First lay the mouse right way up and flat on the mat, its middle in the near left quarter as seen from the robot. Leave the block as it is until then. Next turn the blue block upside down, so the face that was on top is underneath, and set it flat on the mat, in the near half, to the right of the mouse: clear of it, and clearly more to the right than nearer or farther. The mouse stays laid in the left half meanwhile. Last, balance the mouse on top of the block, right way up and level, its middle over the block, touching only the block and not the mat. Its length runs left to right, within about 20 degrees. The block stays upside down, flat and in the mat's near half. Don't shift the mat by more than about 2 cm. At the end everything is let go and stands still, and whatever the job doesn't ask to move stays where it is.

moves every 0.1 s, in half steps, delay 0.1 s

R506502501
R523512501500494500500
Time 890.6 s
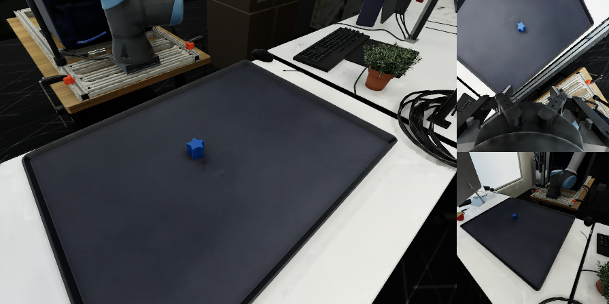C547 R464537421501600502400501501085

R552526504500486500500
R587544510500478500500
R623564524500468500500
R657586544500460502500
R687606574500454502500
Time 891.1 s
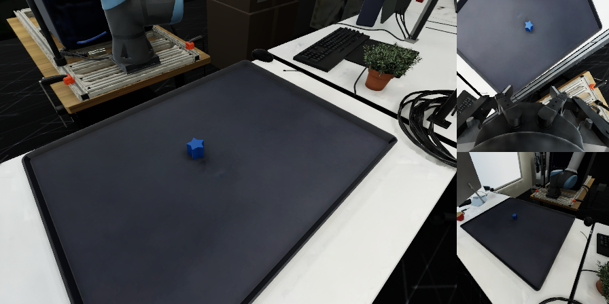C547 R473541421501600501400501493085

R709626608500448502500
R666604598500458502500
R671616629500454502500
R670628665500450500500
R630604639500460500500
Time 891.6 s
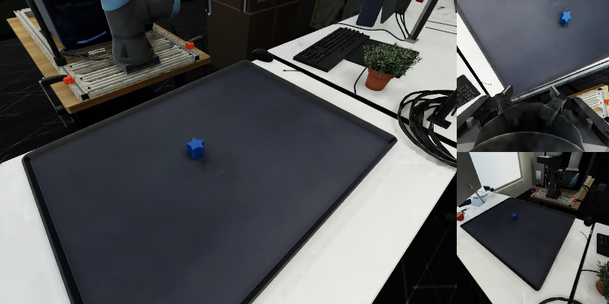C547 R500557434500600501405501470085

R634620677500456500500
R627632710499454502500
R596610676500462502500
R587622707499458502500
R572628728500456502500
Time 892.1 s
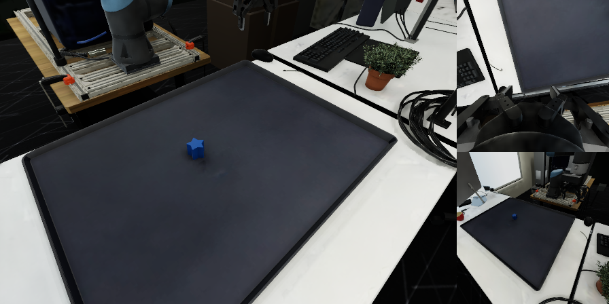C547 R521574459500600501414501449085

R549604684500466502500
R536610701500464500500
R520608701500466500500
R507606700500466500500
R497596682499468502500
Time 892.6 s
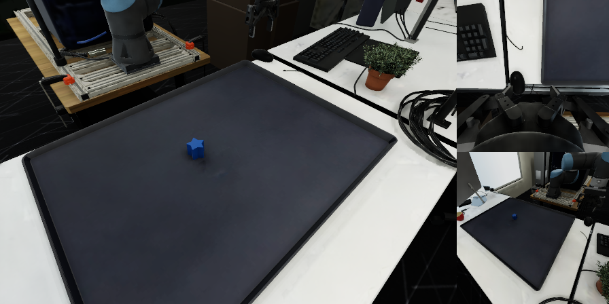C547 R530589489501600500426501433085

R489576643499476502500
R488552594499484502500
R489534556500490502500
R491520529
R491512514
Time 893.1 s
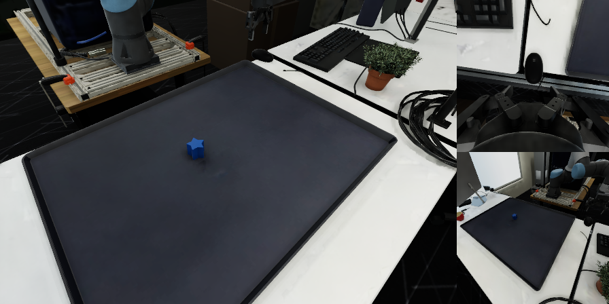C547 R530599508500600500434500425085

R492508508
R493508504
R493506504
R494504501
R496502501
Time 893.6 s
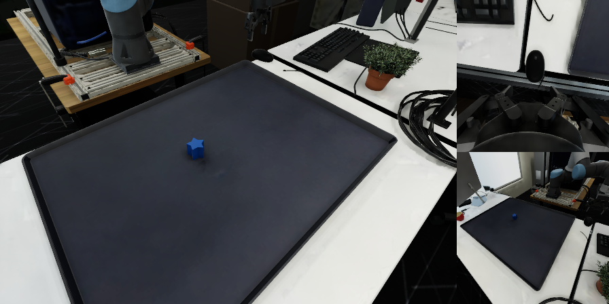C547 R529600510500600500435500424085

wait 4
R503502495
R506506490
R510512483
R515518476
R517522469500502500495
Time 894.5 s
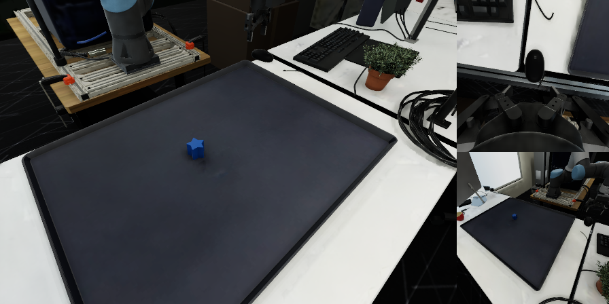C547 R529601509500600500435500424085

R521524466500502500495
R523526466500502498492
R524526465
R525528469500502498493
R526530471500502498493
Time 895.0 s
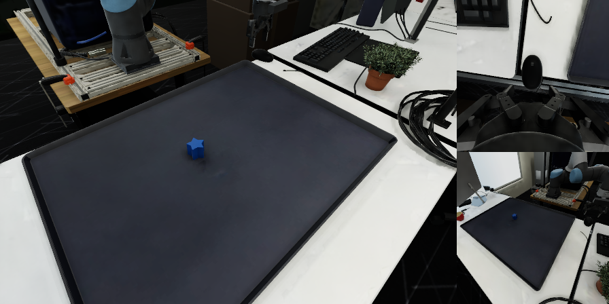C547 R531605505499600500435500424079

R528532473500502498493
R529532474500502500493
R525532477
R520532483
R515526486
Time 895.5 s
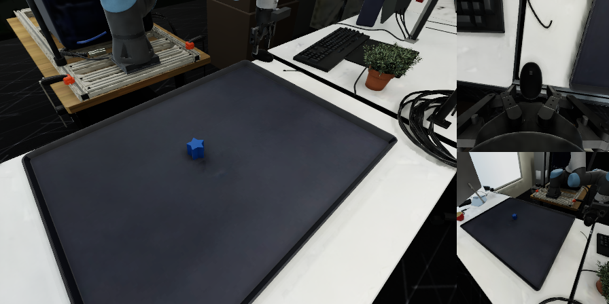C547 R534610502499600500434500425070

R512520491
R511512493500500498483
R509506494500500498483
R507500494500500498483
R507498494
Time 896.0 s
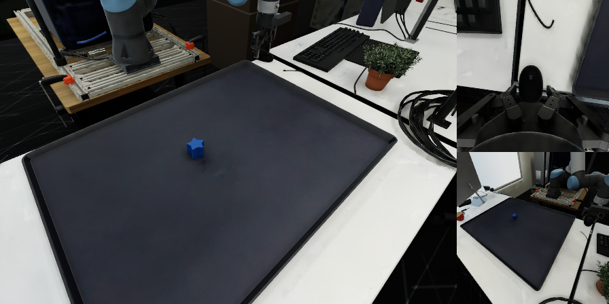C547 R535613501499600500434500425063

R505496495
R505494495
R503490497500500500460
R503488497500500500460
R502478500500500500460
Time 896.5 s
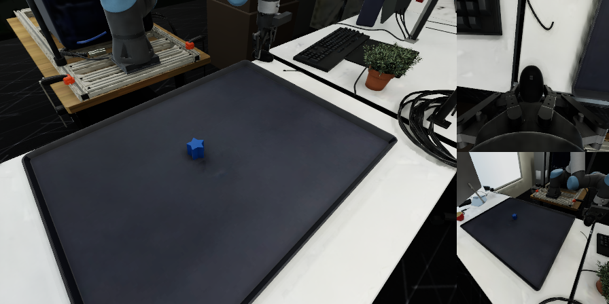C547 R536613500499600500434500425055

R504470499
R499450486
R493432471
R485422448
R477416430
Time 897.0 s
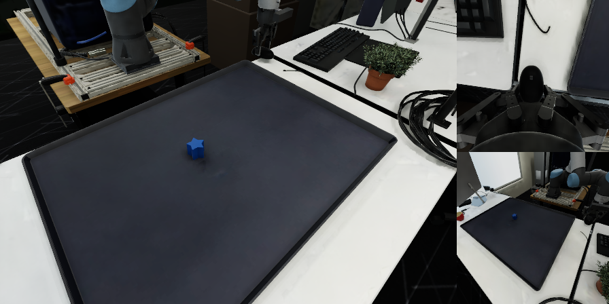C547 R535608499499600500434500425055

R481434439
R483454457
R490474474
R493486487
R494492493
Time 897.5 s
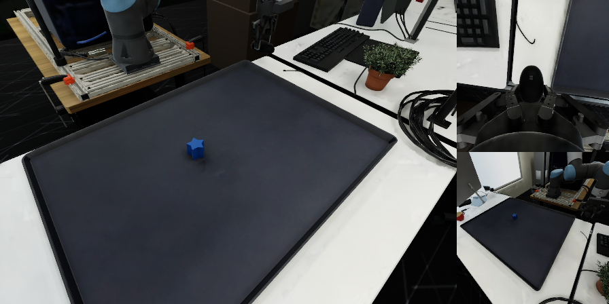C547 R533600491499600500434500425055

R497494497
R498496499
hold
hold
hold
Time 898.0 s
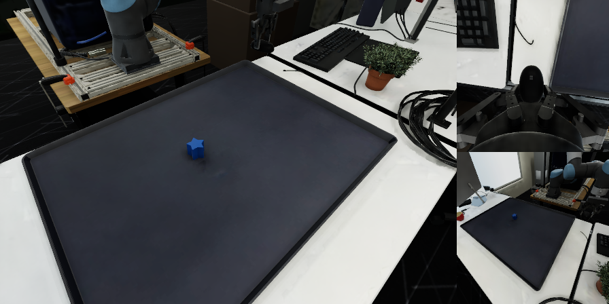C547 R533599491500600500434500425055

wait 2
R501502487500508500490
R502506448500526500490
R502510388500554500490
R495516320500586500490
R479522254500616500490
R478520291500598500490
R457524255500616500490
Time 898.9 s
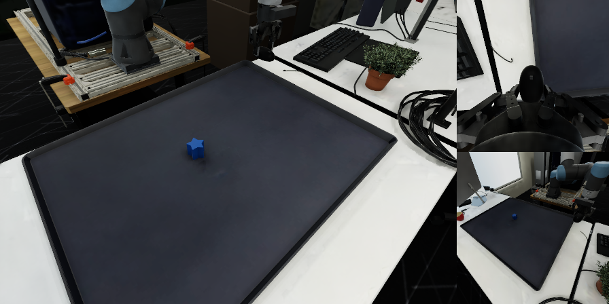C547 R532600472500600500414500449055

R428526227500632500490
R436522279500608500490
R405524253500624500490
R379526247500632500490
R398522300500606502490
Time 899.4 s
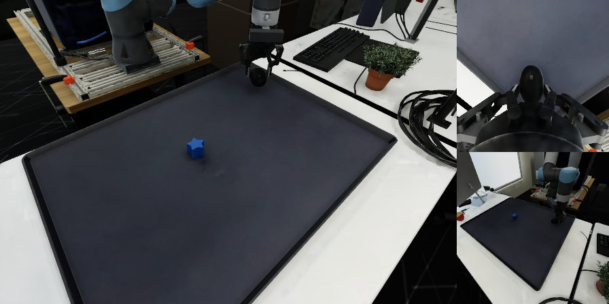C547 R524603436500600500400500507055

R376524295500612502490
R368522312500608502490
R368522328500602500490
R386518363500584500490
R420514408500558500490
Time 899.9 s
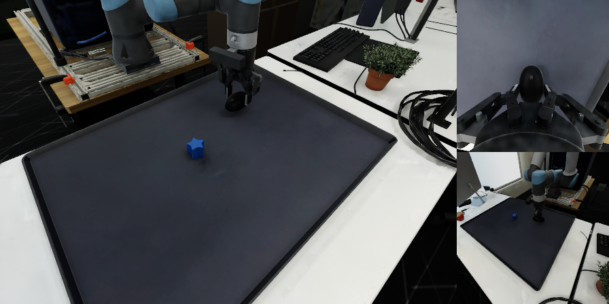C547 R506606405500600500420500561055

R450510446500534500490
R473508472500518500490
R487506487500508500490
R494504493
R497504497
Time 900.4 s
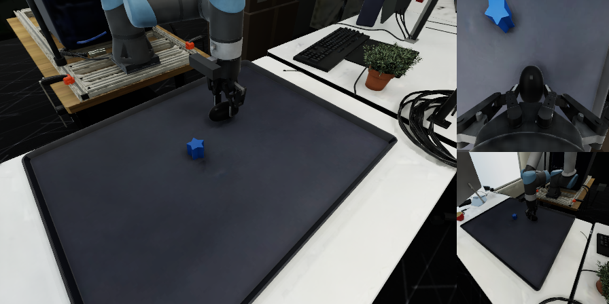C547 R498607396500600500434500575055

R500504498
hold
hold
hold
hold
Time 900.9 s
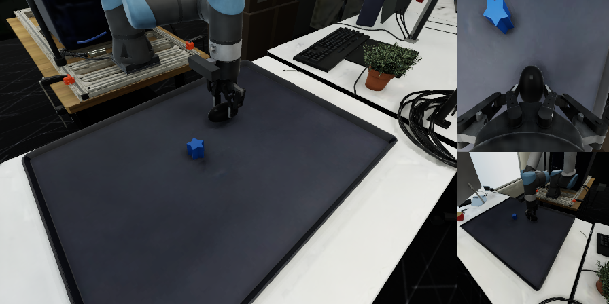C547 R497607396500600500434500575055

hold
R500502500
R500506500
R500512500
R500518502
R500518502
R500518502
R500512502502500500519
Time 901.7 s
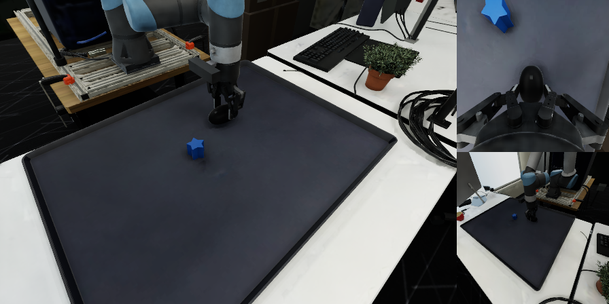C547 R498609396500600500434500575055

R499508502502500500519
R499506504502500500519
R499502502500500500519
R499502502500500500513
hold
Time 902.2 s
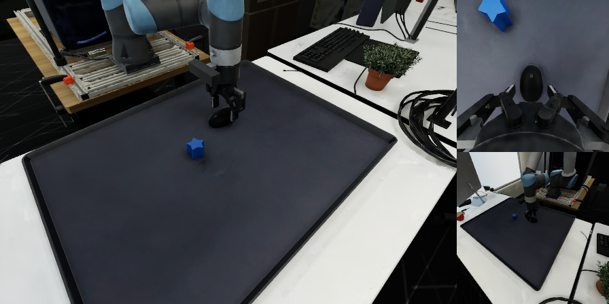C547 R498610396500600500434500575074

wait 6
R500472498
R499446496
R488424474
R475408448
R476424450
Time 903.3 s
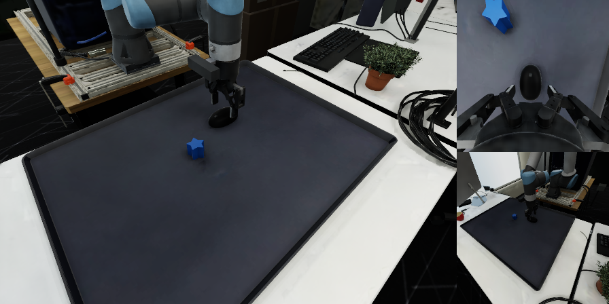C547 R497606396500600500434500575074

R480444460
R488464474
R494480485
R500488492
R501496498
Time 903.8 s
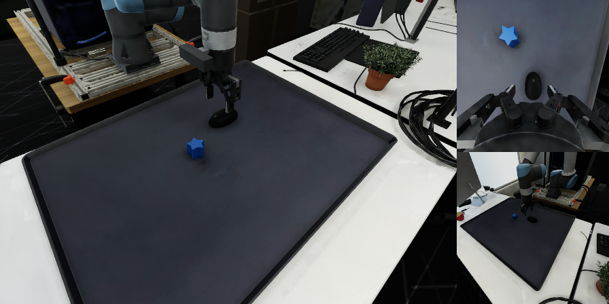C547 R494598390500600500434500575074

hold
R503504503
R503506503
R503506503
R503506503
R501506506
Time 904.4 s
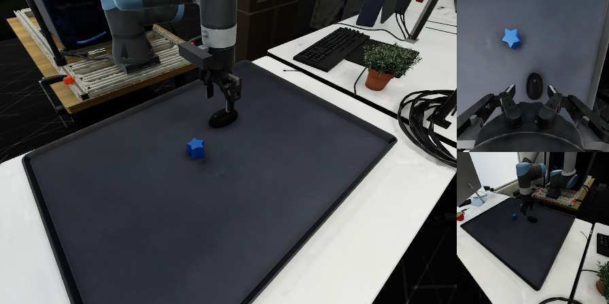C547 R494597389500600499434501575074

R499506504
R499504504
R499504502
hold
hold
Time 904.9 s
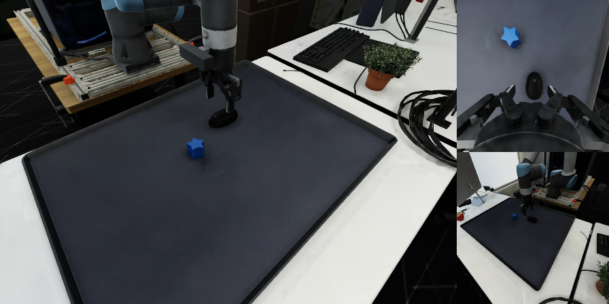C547 R494598390500600500434500575074

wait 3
R494500483503512495500
R478506444508542482500
R453508390516580463500
R426506339520612448500
R406500315522626439500
R408496331520612446500
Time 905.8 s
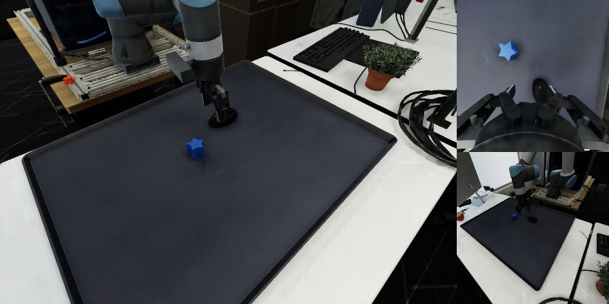C547 R490599380513599504457502590074

R429492375513580460500
R452492419508550475500
R472494453503526487500
R486494475501512494500
R494496485499506496500
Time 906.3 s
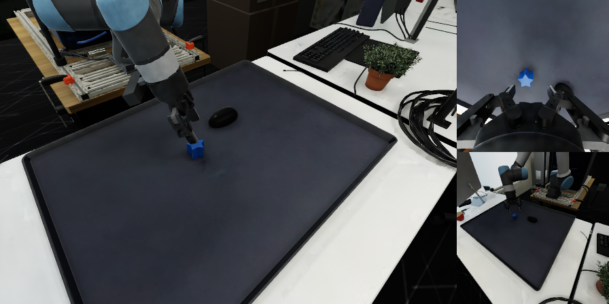C547 R480599363533594502496500600074

R498496490
R498496492
R499498496
hold
hold
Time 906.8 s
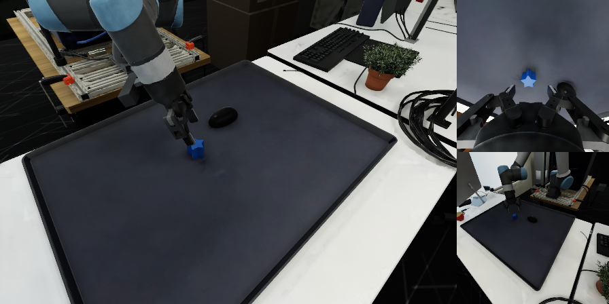C547 R479599362534594501498500600074

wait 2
R500504500501498496500
R500508500502498489500
R498518499503498477495
R495528497502498465495
R493534496503498454491
R491538496502496448491
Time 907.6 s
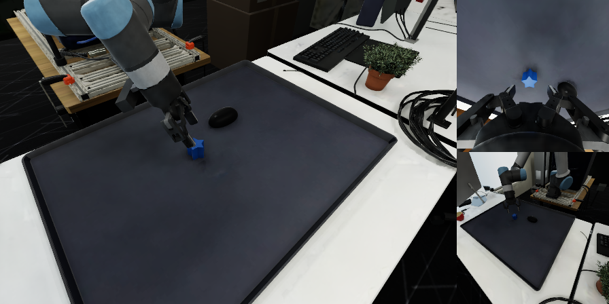C547 R479600361542591501497500600071

R490540494503496446492
R490540494503496444493
R493540496503498454495
R493538498501498463495
R496532499500500475500
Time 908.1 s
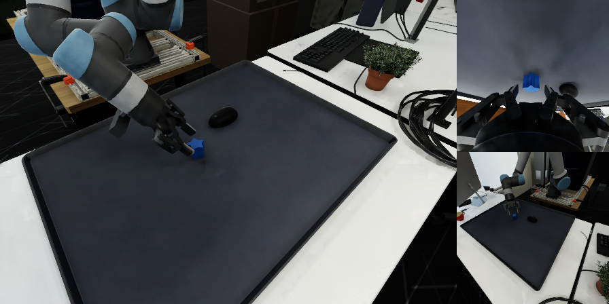C547 R478606359564576504495500600061

R497526503501500485500
R499516502500500492478
R499510504501500496478
R499504504501500498478
R499502504
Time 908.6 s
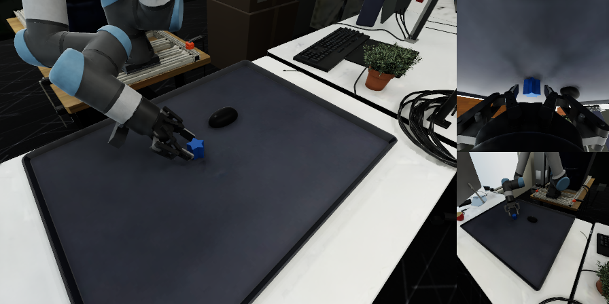C547 R478609359571571503495500600052

R501500504502500500493
R501498504
R501494504500500500461
R501490504500500500461
R500478508499500513461
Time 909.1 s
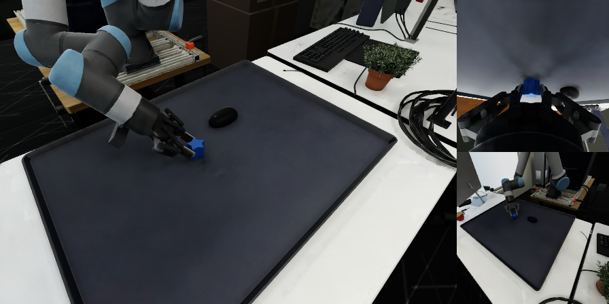C547 R478609359571571504495500600039

R499468513500500525490
R495464524500500541490
R495462532499500554490
R493462539496500561490
R493464541496500567490
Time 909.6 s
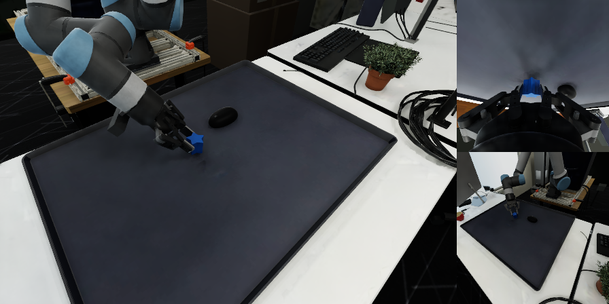C547 R477605361560580504495499600039

R493470532496500552490
R495478522496500536490
R499484513497500521490
R499490506498500511490
R501494504
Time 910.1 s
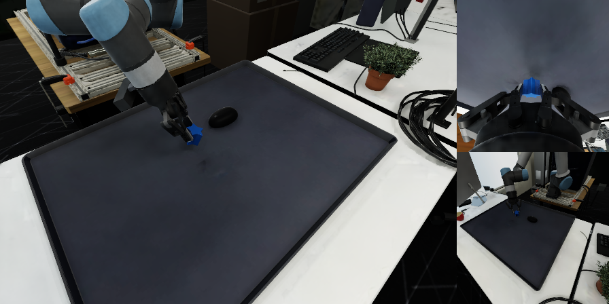C547 R476602366539592502495500600039

R502494501
R502496501
hold
hold
hold
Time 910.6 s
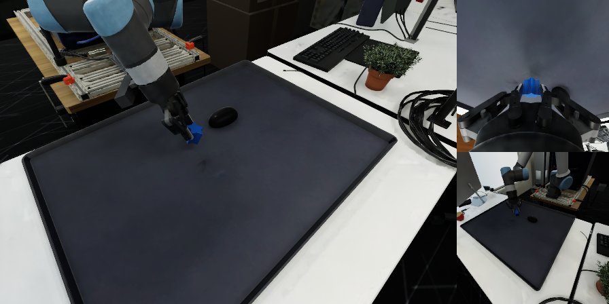C547 R476601366537593502495500600039

hold
R500502500497496513490
R500504502493490531490
R499506502490486546490
R499506504489484556490
R499506504486482561490
R499506504487482565490
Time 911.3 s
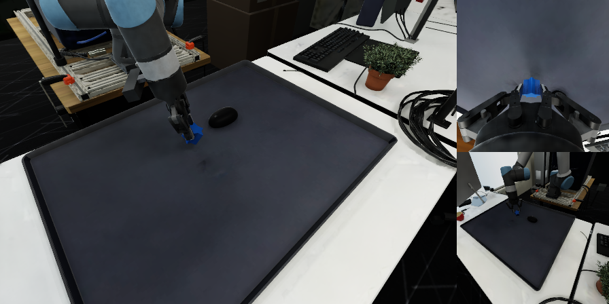C547 R476601366521598500490502599039

R499506504485482565490
R499506504485482567490
R499506504485482567490
R499506504485482567490
R499508504487482567490
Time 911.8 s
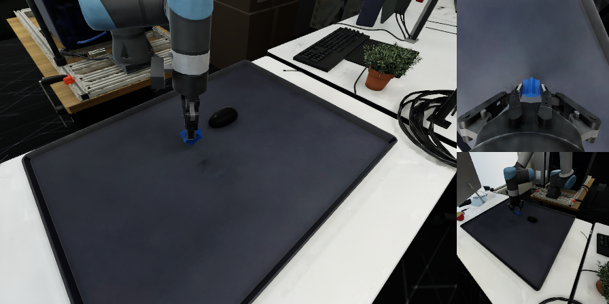C547 R476602367488599493479504598039

R501508504487482567490
R501508504485482567490
R501510504485482567490
R501514504485484563490
R501518504486488559490
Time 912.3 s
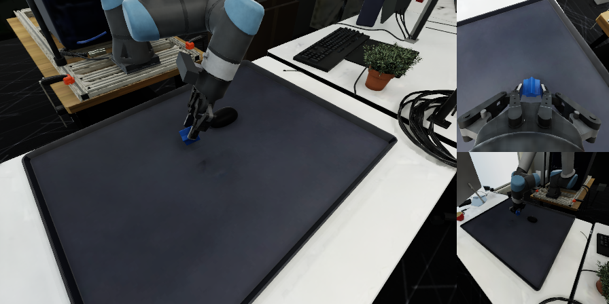C547 R476602368456588484469502595039

R500518502486490551490
R500520502489494540490
R500520500493496529490
R500520500495498520490
R498520500497500513490
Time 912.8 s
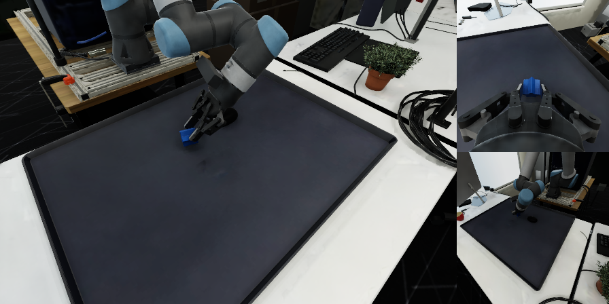C547 R476604368437574476464501593039

R498518500498500509490
R499514502499500504527
R499512502500500502527
R499510502500500502527
R498508500500500502527
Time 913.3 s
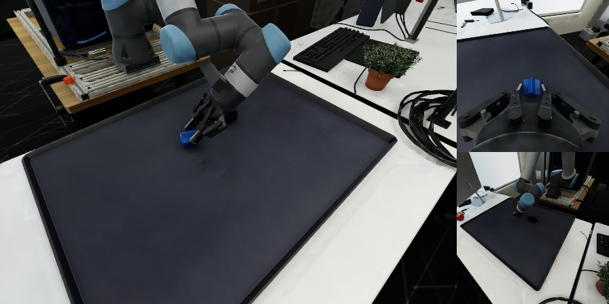C547 R476606368434571475464500593043

R498508500500500502520
R498506500500500502506
R498504500
hold
hold
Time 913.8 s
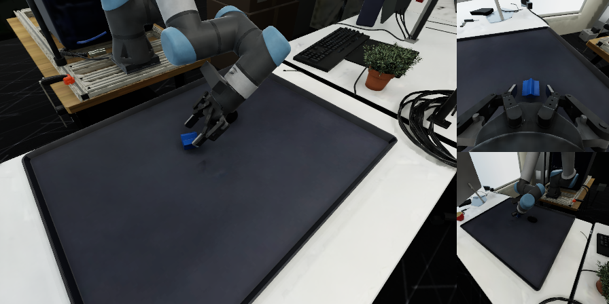C547 R476607368434571475464500593066

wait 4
R500500500503500489500
R502500500507500480500
R500500500514500464500
R500500500519500452500
R498500500521500443500
R498500500524500437500
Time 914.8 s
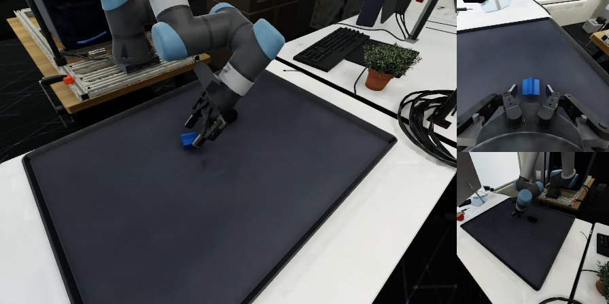C547 R476607368443579479464499593066

R498498500523500435500
R500498500523500435500
R500498500523500435500
R500496500523500435500
R500496500525500432500
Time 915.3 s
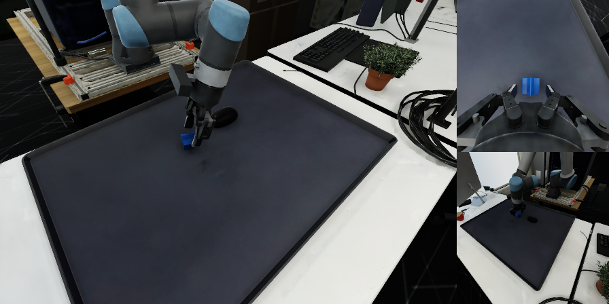C547 R476608368472596490464499593066

R500496500525500432500
R498496499525500432500
R498498499523500433500
R498498500523500433500
R498498500523500433500
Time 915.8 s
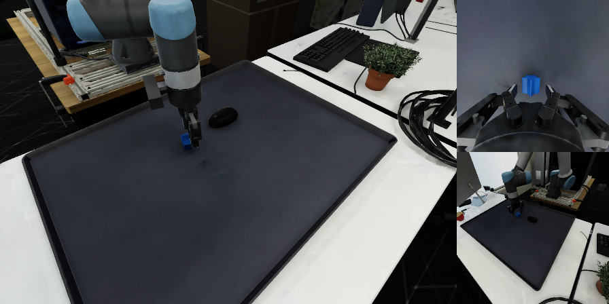C547 R477608368506600504464499593066

R498498500523500435500
R498496500525502434500
R498498500525502434500
R498500500525502434500
R498500500525502432500
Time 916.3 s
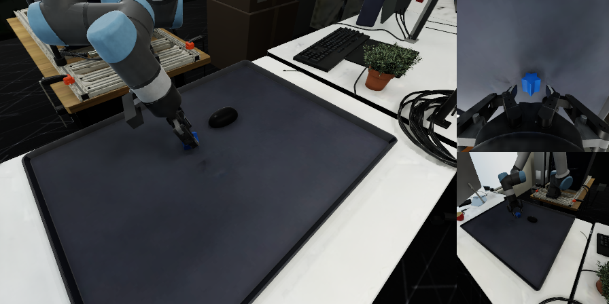C547 R477608368539591516464499593066

R498498499525502432500
R497498497518502448500
R497498497512502464500
R497498497505502480500
R497498497503500489500
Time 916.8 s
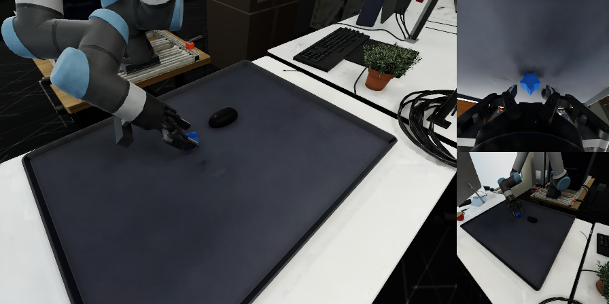C547 R477608369564573525464499593066

hold
hold
hold
hold
hold
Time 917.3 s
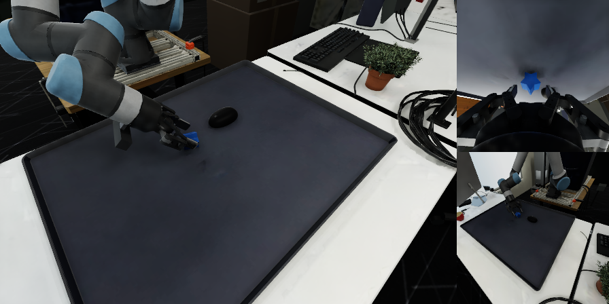C547 R477608368566570526464500593066

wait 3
R502504500
R501508498
R501508498499500502472
R501506498500500502472
R502504500500500502472
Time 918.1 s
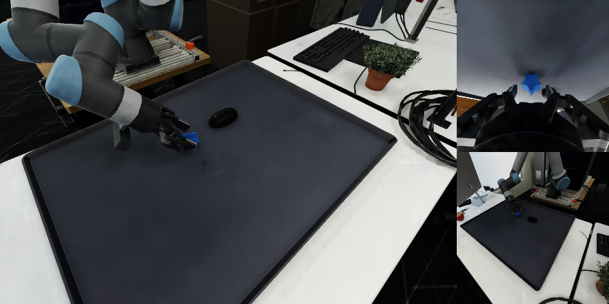C547 R476608368566570526464500593066

R502502501
R504498501500500500487
R504496501
R504492501500500500460
R502488501500500500460
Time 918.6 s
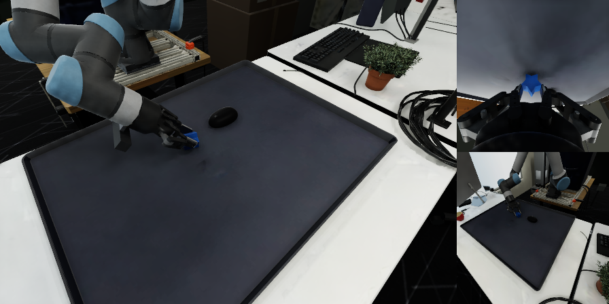C547 R476609368566571526464499593040

R503480503495500512460
R501472504489500523490
R502470508485500539490
R500470510479500550490
R499474515477498557490
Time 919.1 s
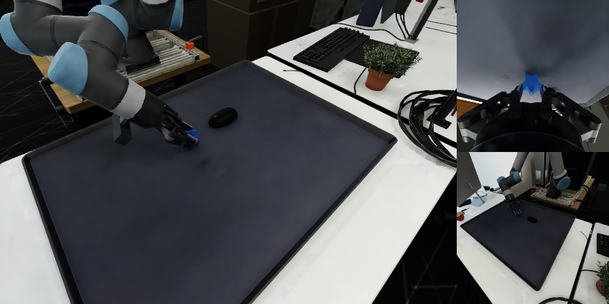C547 R476606368560577523464499593040

R500478516473496560490
R498484517470494561490
R498490517470490561490
R498494517467488559490
R498498519467484559490
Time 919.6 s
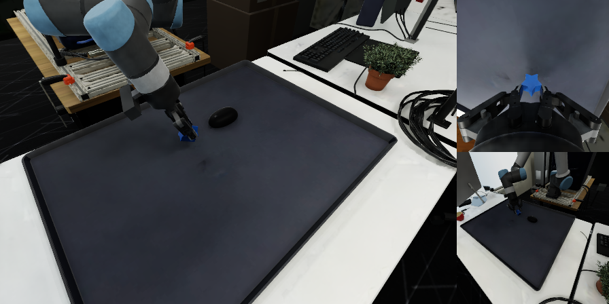C547 R476604370533594513462501592040

R498502519465482558490
R498504519465480558490
R498504519465480558490
R498504519465478558490
R498504519465478558490
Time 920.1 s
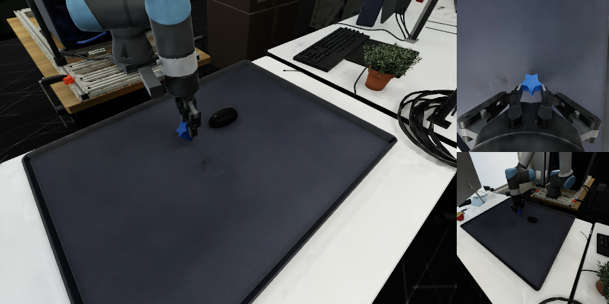C547 R476604372502600497453504588040

R498506519465478558490
R498508519465478558490
R498510519465478558490
R498510519465480558490
R498512519465480558490
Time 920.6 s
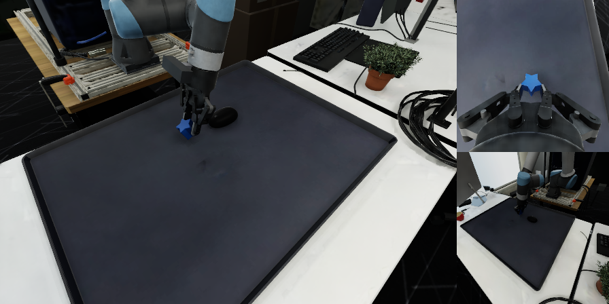C547 R475605374474594477442503581040

R498516517464484556490
R499522515462486556490
R499524513468490545490
R500526510476494535490
R500522508485496522490
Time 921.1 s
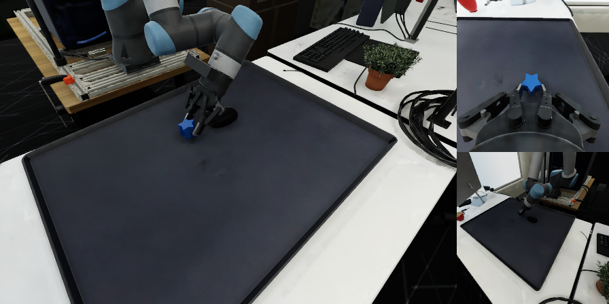C547 R475608376452577458435501576040

R499520506491498513490
R499514504496500507532
R499508504497500503532
R499506502499500502532
R500502502500500500532
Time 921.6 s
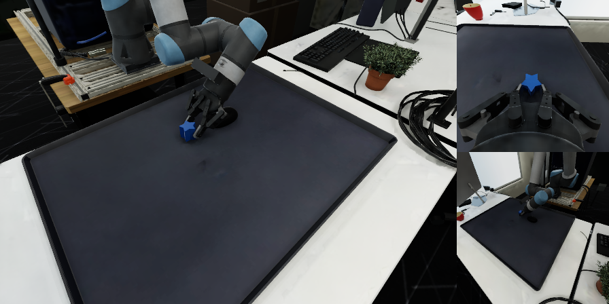C547 R475610376447571454434500576043

R500502502500500500525
R501502504500500500510
hold
hold
hold
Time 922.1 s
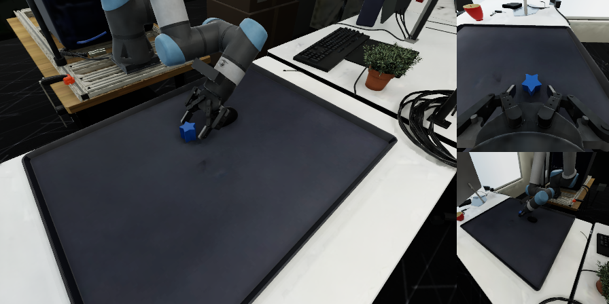C547 R475611376447571453435500576072

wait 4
R505494505505500495500
R511490510510500489500
R526476522520500479500
R539464534529500466500
R552454543537500458500
R559448547542500453500
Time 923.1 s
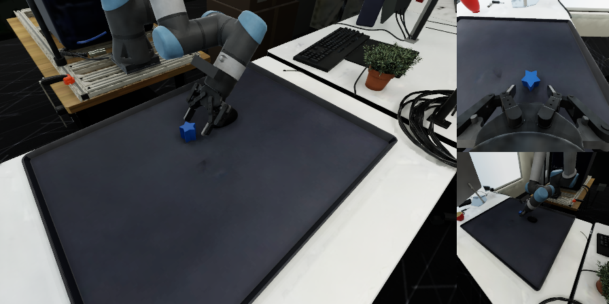C547 R478609379452578459434500575072

R564442550543500448505
R566440552543500448505
R566438552543500446507
R568436551545500446507
R568436551545500446500
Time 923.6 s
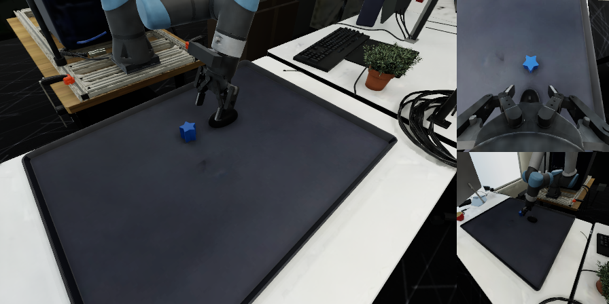C547 R487602388474594479434499575077

R568434551545500446500
R553446539533500459500
R535460524522500472500
R521472511512500483500
R511482502504500491500
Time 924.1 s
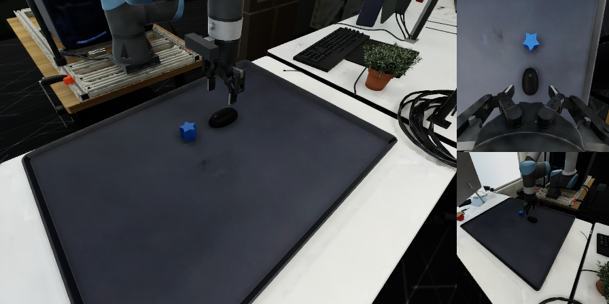C547 R495595395497600499434499575079

R505488497
R503490495
R501492494
R501494496
R501496496
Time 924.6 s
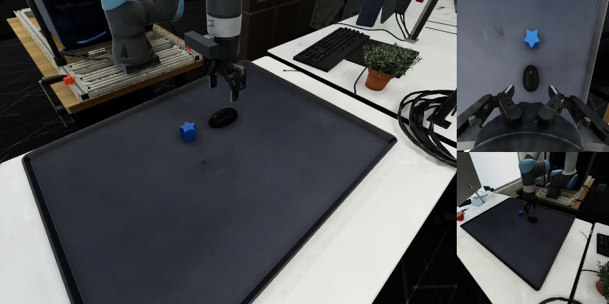C547 R496594395500600500434500575079

hold
hold
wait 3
R499508502
R499512502
R499522502
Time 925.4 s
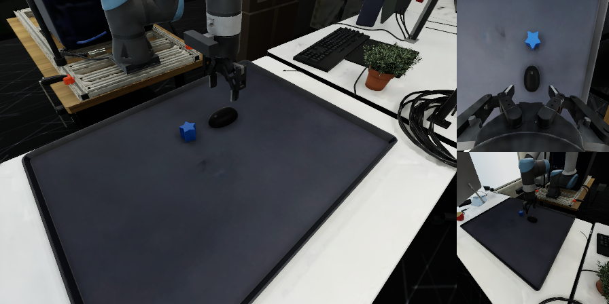C547 R497593395500600499434500575079

R499532502
R499540504
R499546504502498501500
R497550505502498501496
R497552505
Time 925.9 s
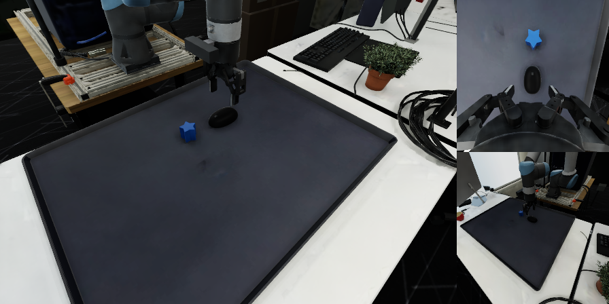C547 R497597394500600499434501575079

R497552505502496500494
R497552505
R498552507
R498552507
R498552507502496501500
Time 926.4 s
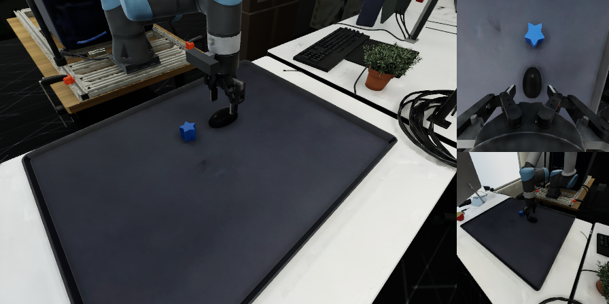C547 R497603394500600499433501574073

R497552505
R497550505
R497546505
R498538507
R498530507
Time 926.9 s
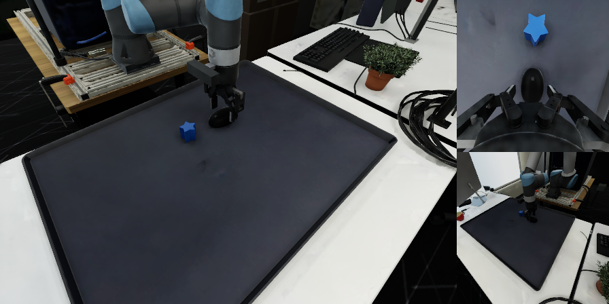C547 R497610394500600500432500573073

R498522507502498500481
R498514507502498500481
R498510507502500500481
R498506507
R498504507502500500495
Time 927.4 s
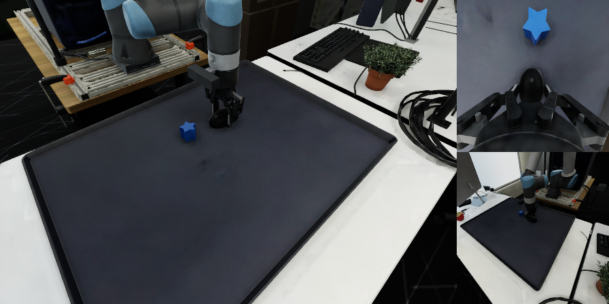C547 R497612394500600500431500573057

R496496507
R496492507502500500460
R496490507502500501460
R489466498500500502460
R482444492
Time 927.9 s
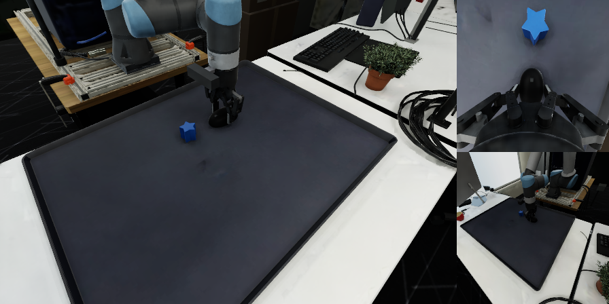C547 R496612395500600500431500573056

R465422474
R451404458
R456422461
R468442471
R481464482
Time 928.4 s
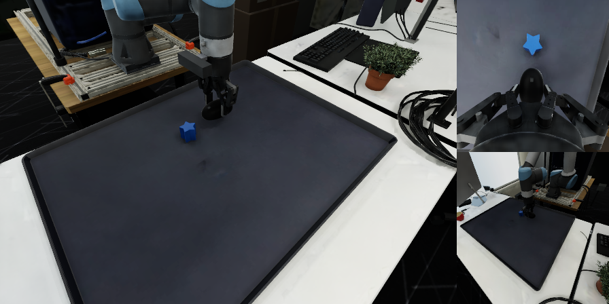C547 R492602391499600500432499573056

R489480490
R494488493
R497492495
R499494496
hold
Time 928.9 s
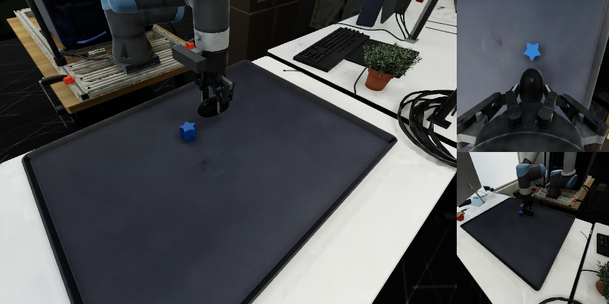C547 R490599390499600500431499573056

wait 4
R498502499
R495502495
R487502489
R479502482
R472504476500502500490
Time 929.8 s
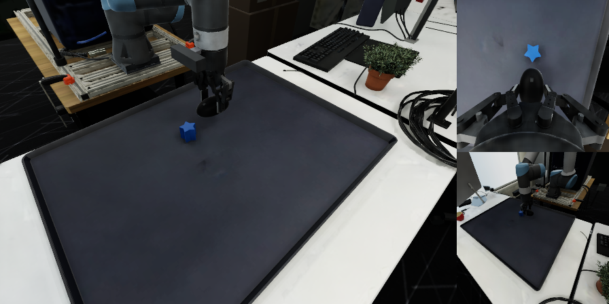C547 R489598389499600500431500573056

R469504473
R466504471
R466504471
R466504471502502500490
R466504471
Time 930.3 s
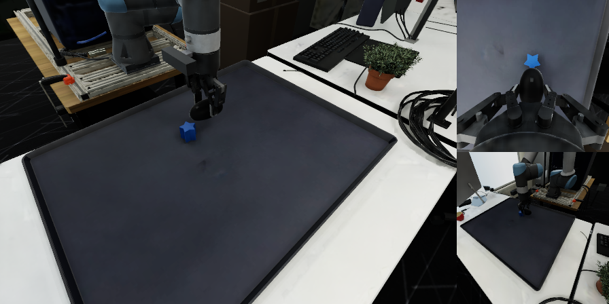C547 R485598385500600500432500573056

R466504471502504500490
R467506473
R474506478
R476506479
R479506480
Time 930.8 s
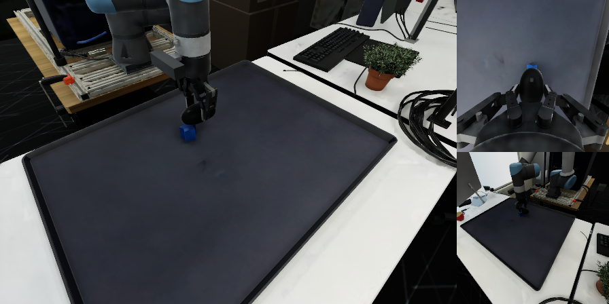C547 R480598381500600500433500574056

R479504482
R483504488
R485504487
R485506489
R485506489
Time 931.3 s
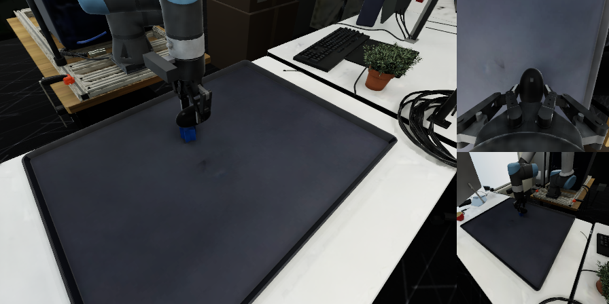C547 R477598378500600500433500575056

R485506489500502500490
R487506491
R489506490
R490508492
R490510494
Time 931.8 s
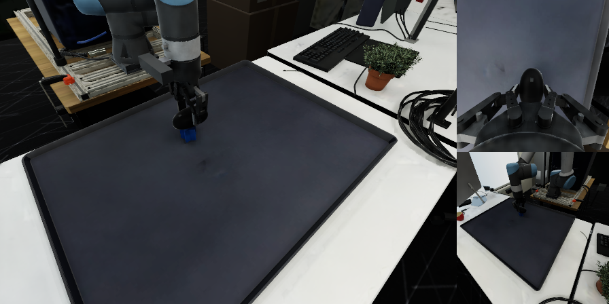C547 R475598376500600500434500575056

R490510494
R492510494
R493510496
R493510496
R493510498
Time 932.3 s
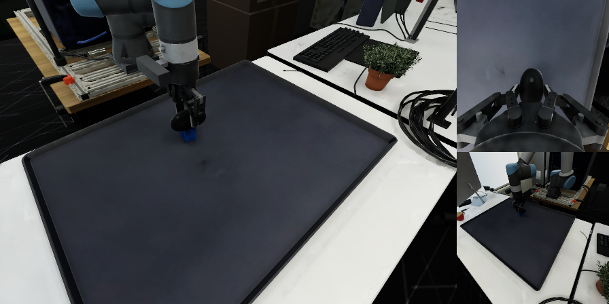C547 R474599375500600500434500575056

R495510497
R496512499
R498512500
R498514500
R499514502
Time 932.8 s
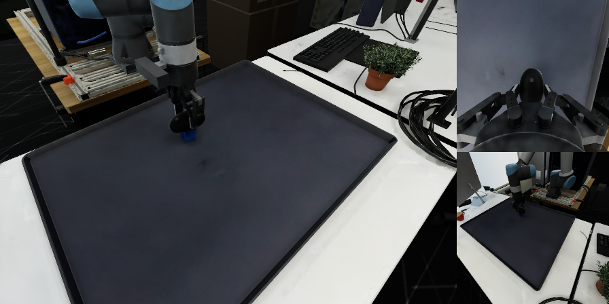C547 R473600375500600499434500575056

R499514502
R497516505
R497516505
R497514505
R497512505
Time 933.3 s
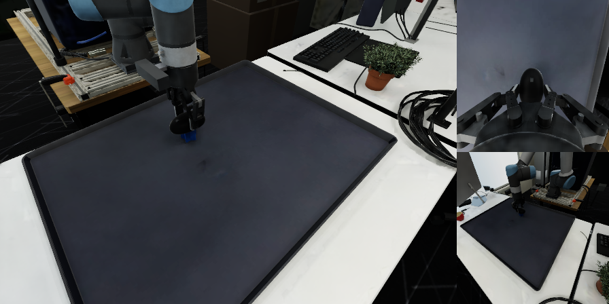C547 R473601374500600499434501575056

R497510505
R497510505
R499508504
R499506504
R500504502
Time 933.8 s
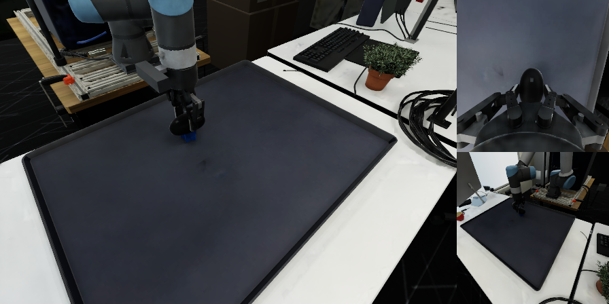C547 R473602375500600500434500575056

hold
hold
hold
R500500500500500500520
R500500500500500500520
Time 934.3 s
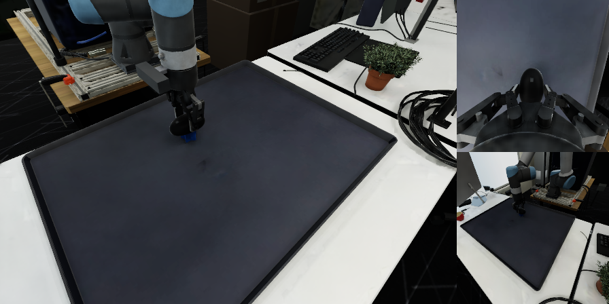C547 R473602375500600500434500575056

R500498500500500500520
R500498500500500500520
R500498500500500500515
hold
hold
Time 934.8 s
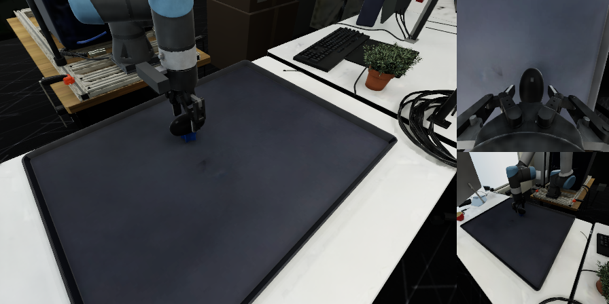C547 R473602375500600500434500575076

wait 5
R501488498
R501480498
R501450498
R501424498
R501396498500500500509
R502376500500500500509
R500398500500500500509
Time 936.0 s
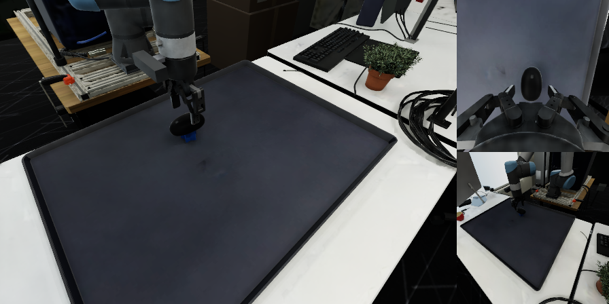C547 R473594375500600500434500575076

R500426500500500500509
R500456500
R501476498
R501488498
R501494498
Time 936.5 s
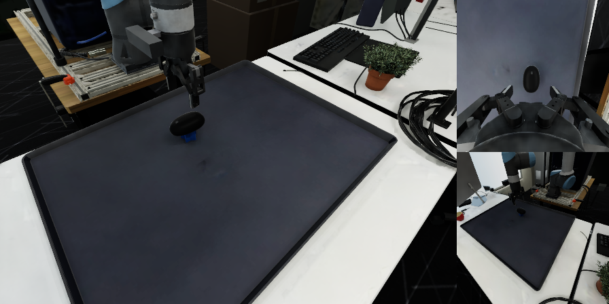C547 R473584375500600501434499575085

R501496498
hold
hold
hold
hold
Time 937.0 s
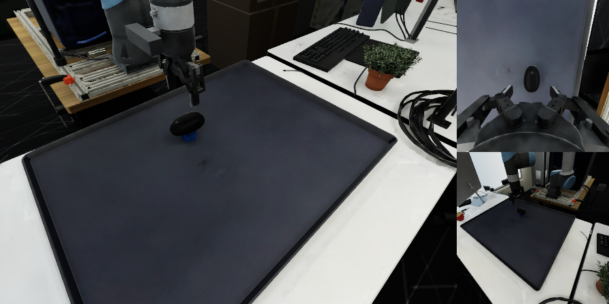C547 R473583375500600500434499575085

hold
hold
hold
hold
hold
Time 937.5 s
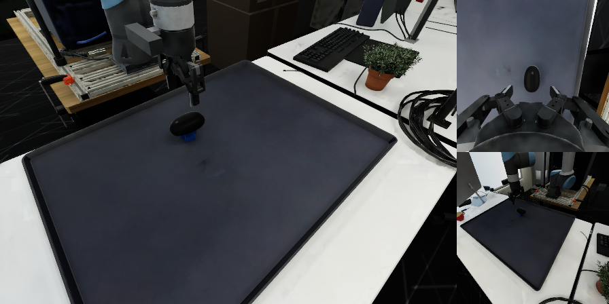C547 R473583375500600500434500575085

hold
hold
hold
hold
hold
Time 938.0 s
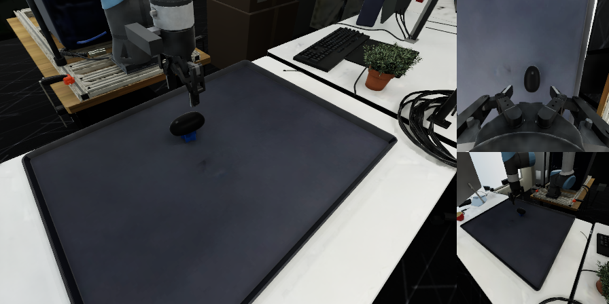C547 R473583375500600500434500575085

done
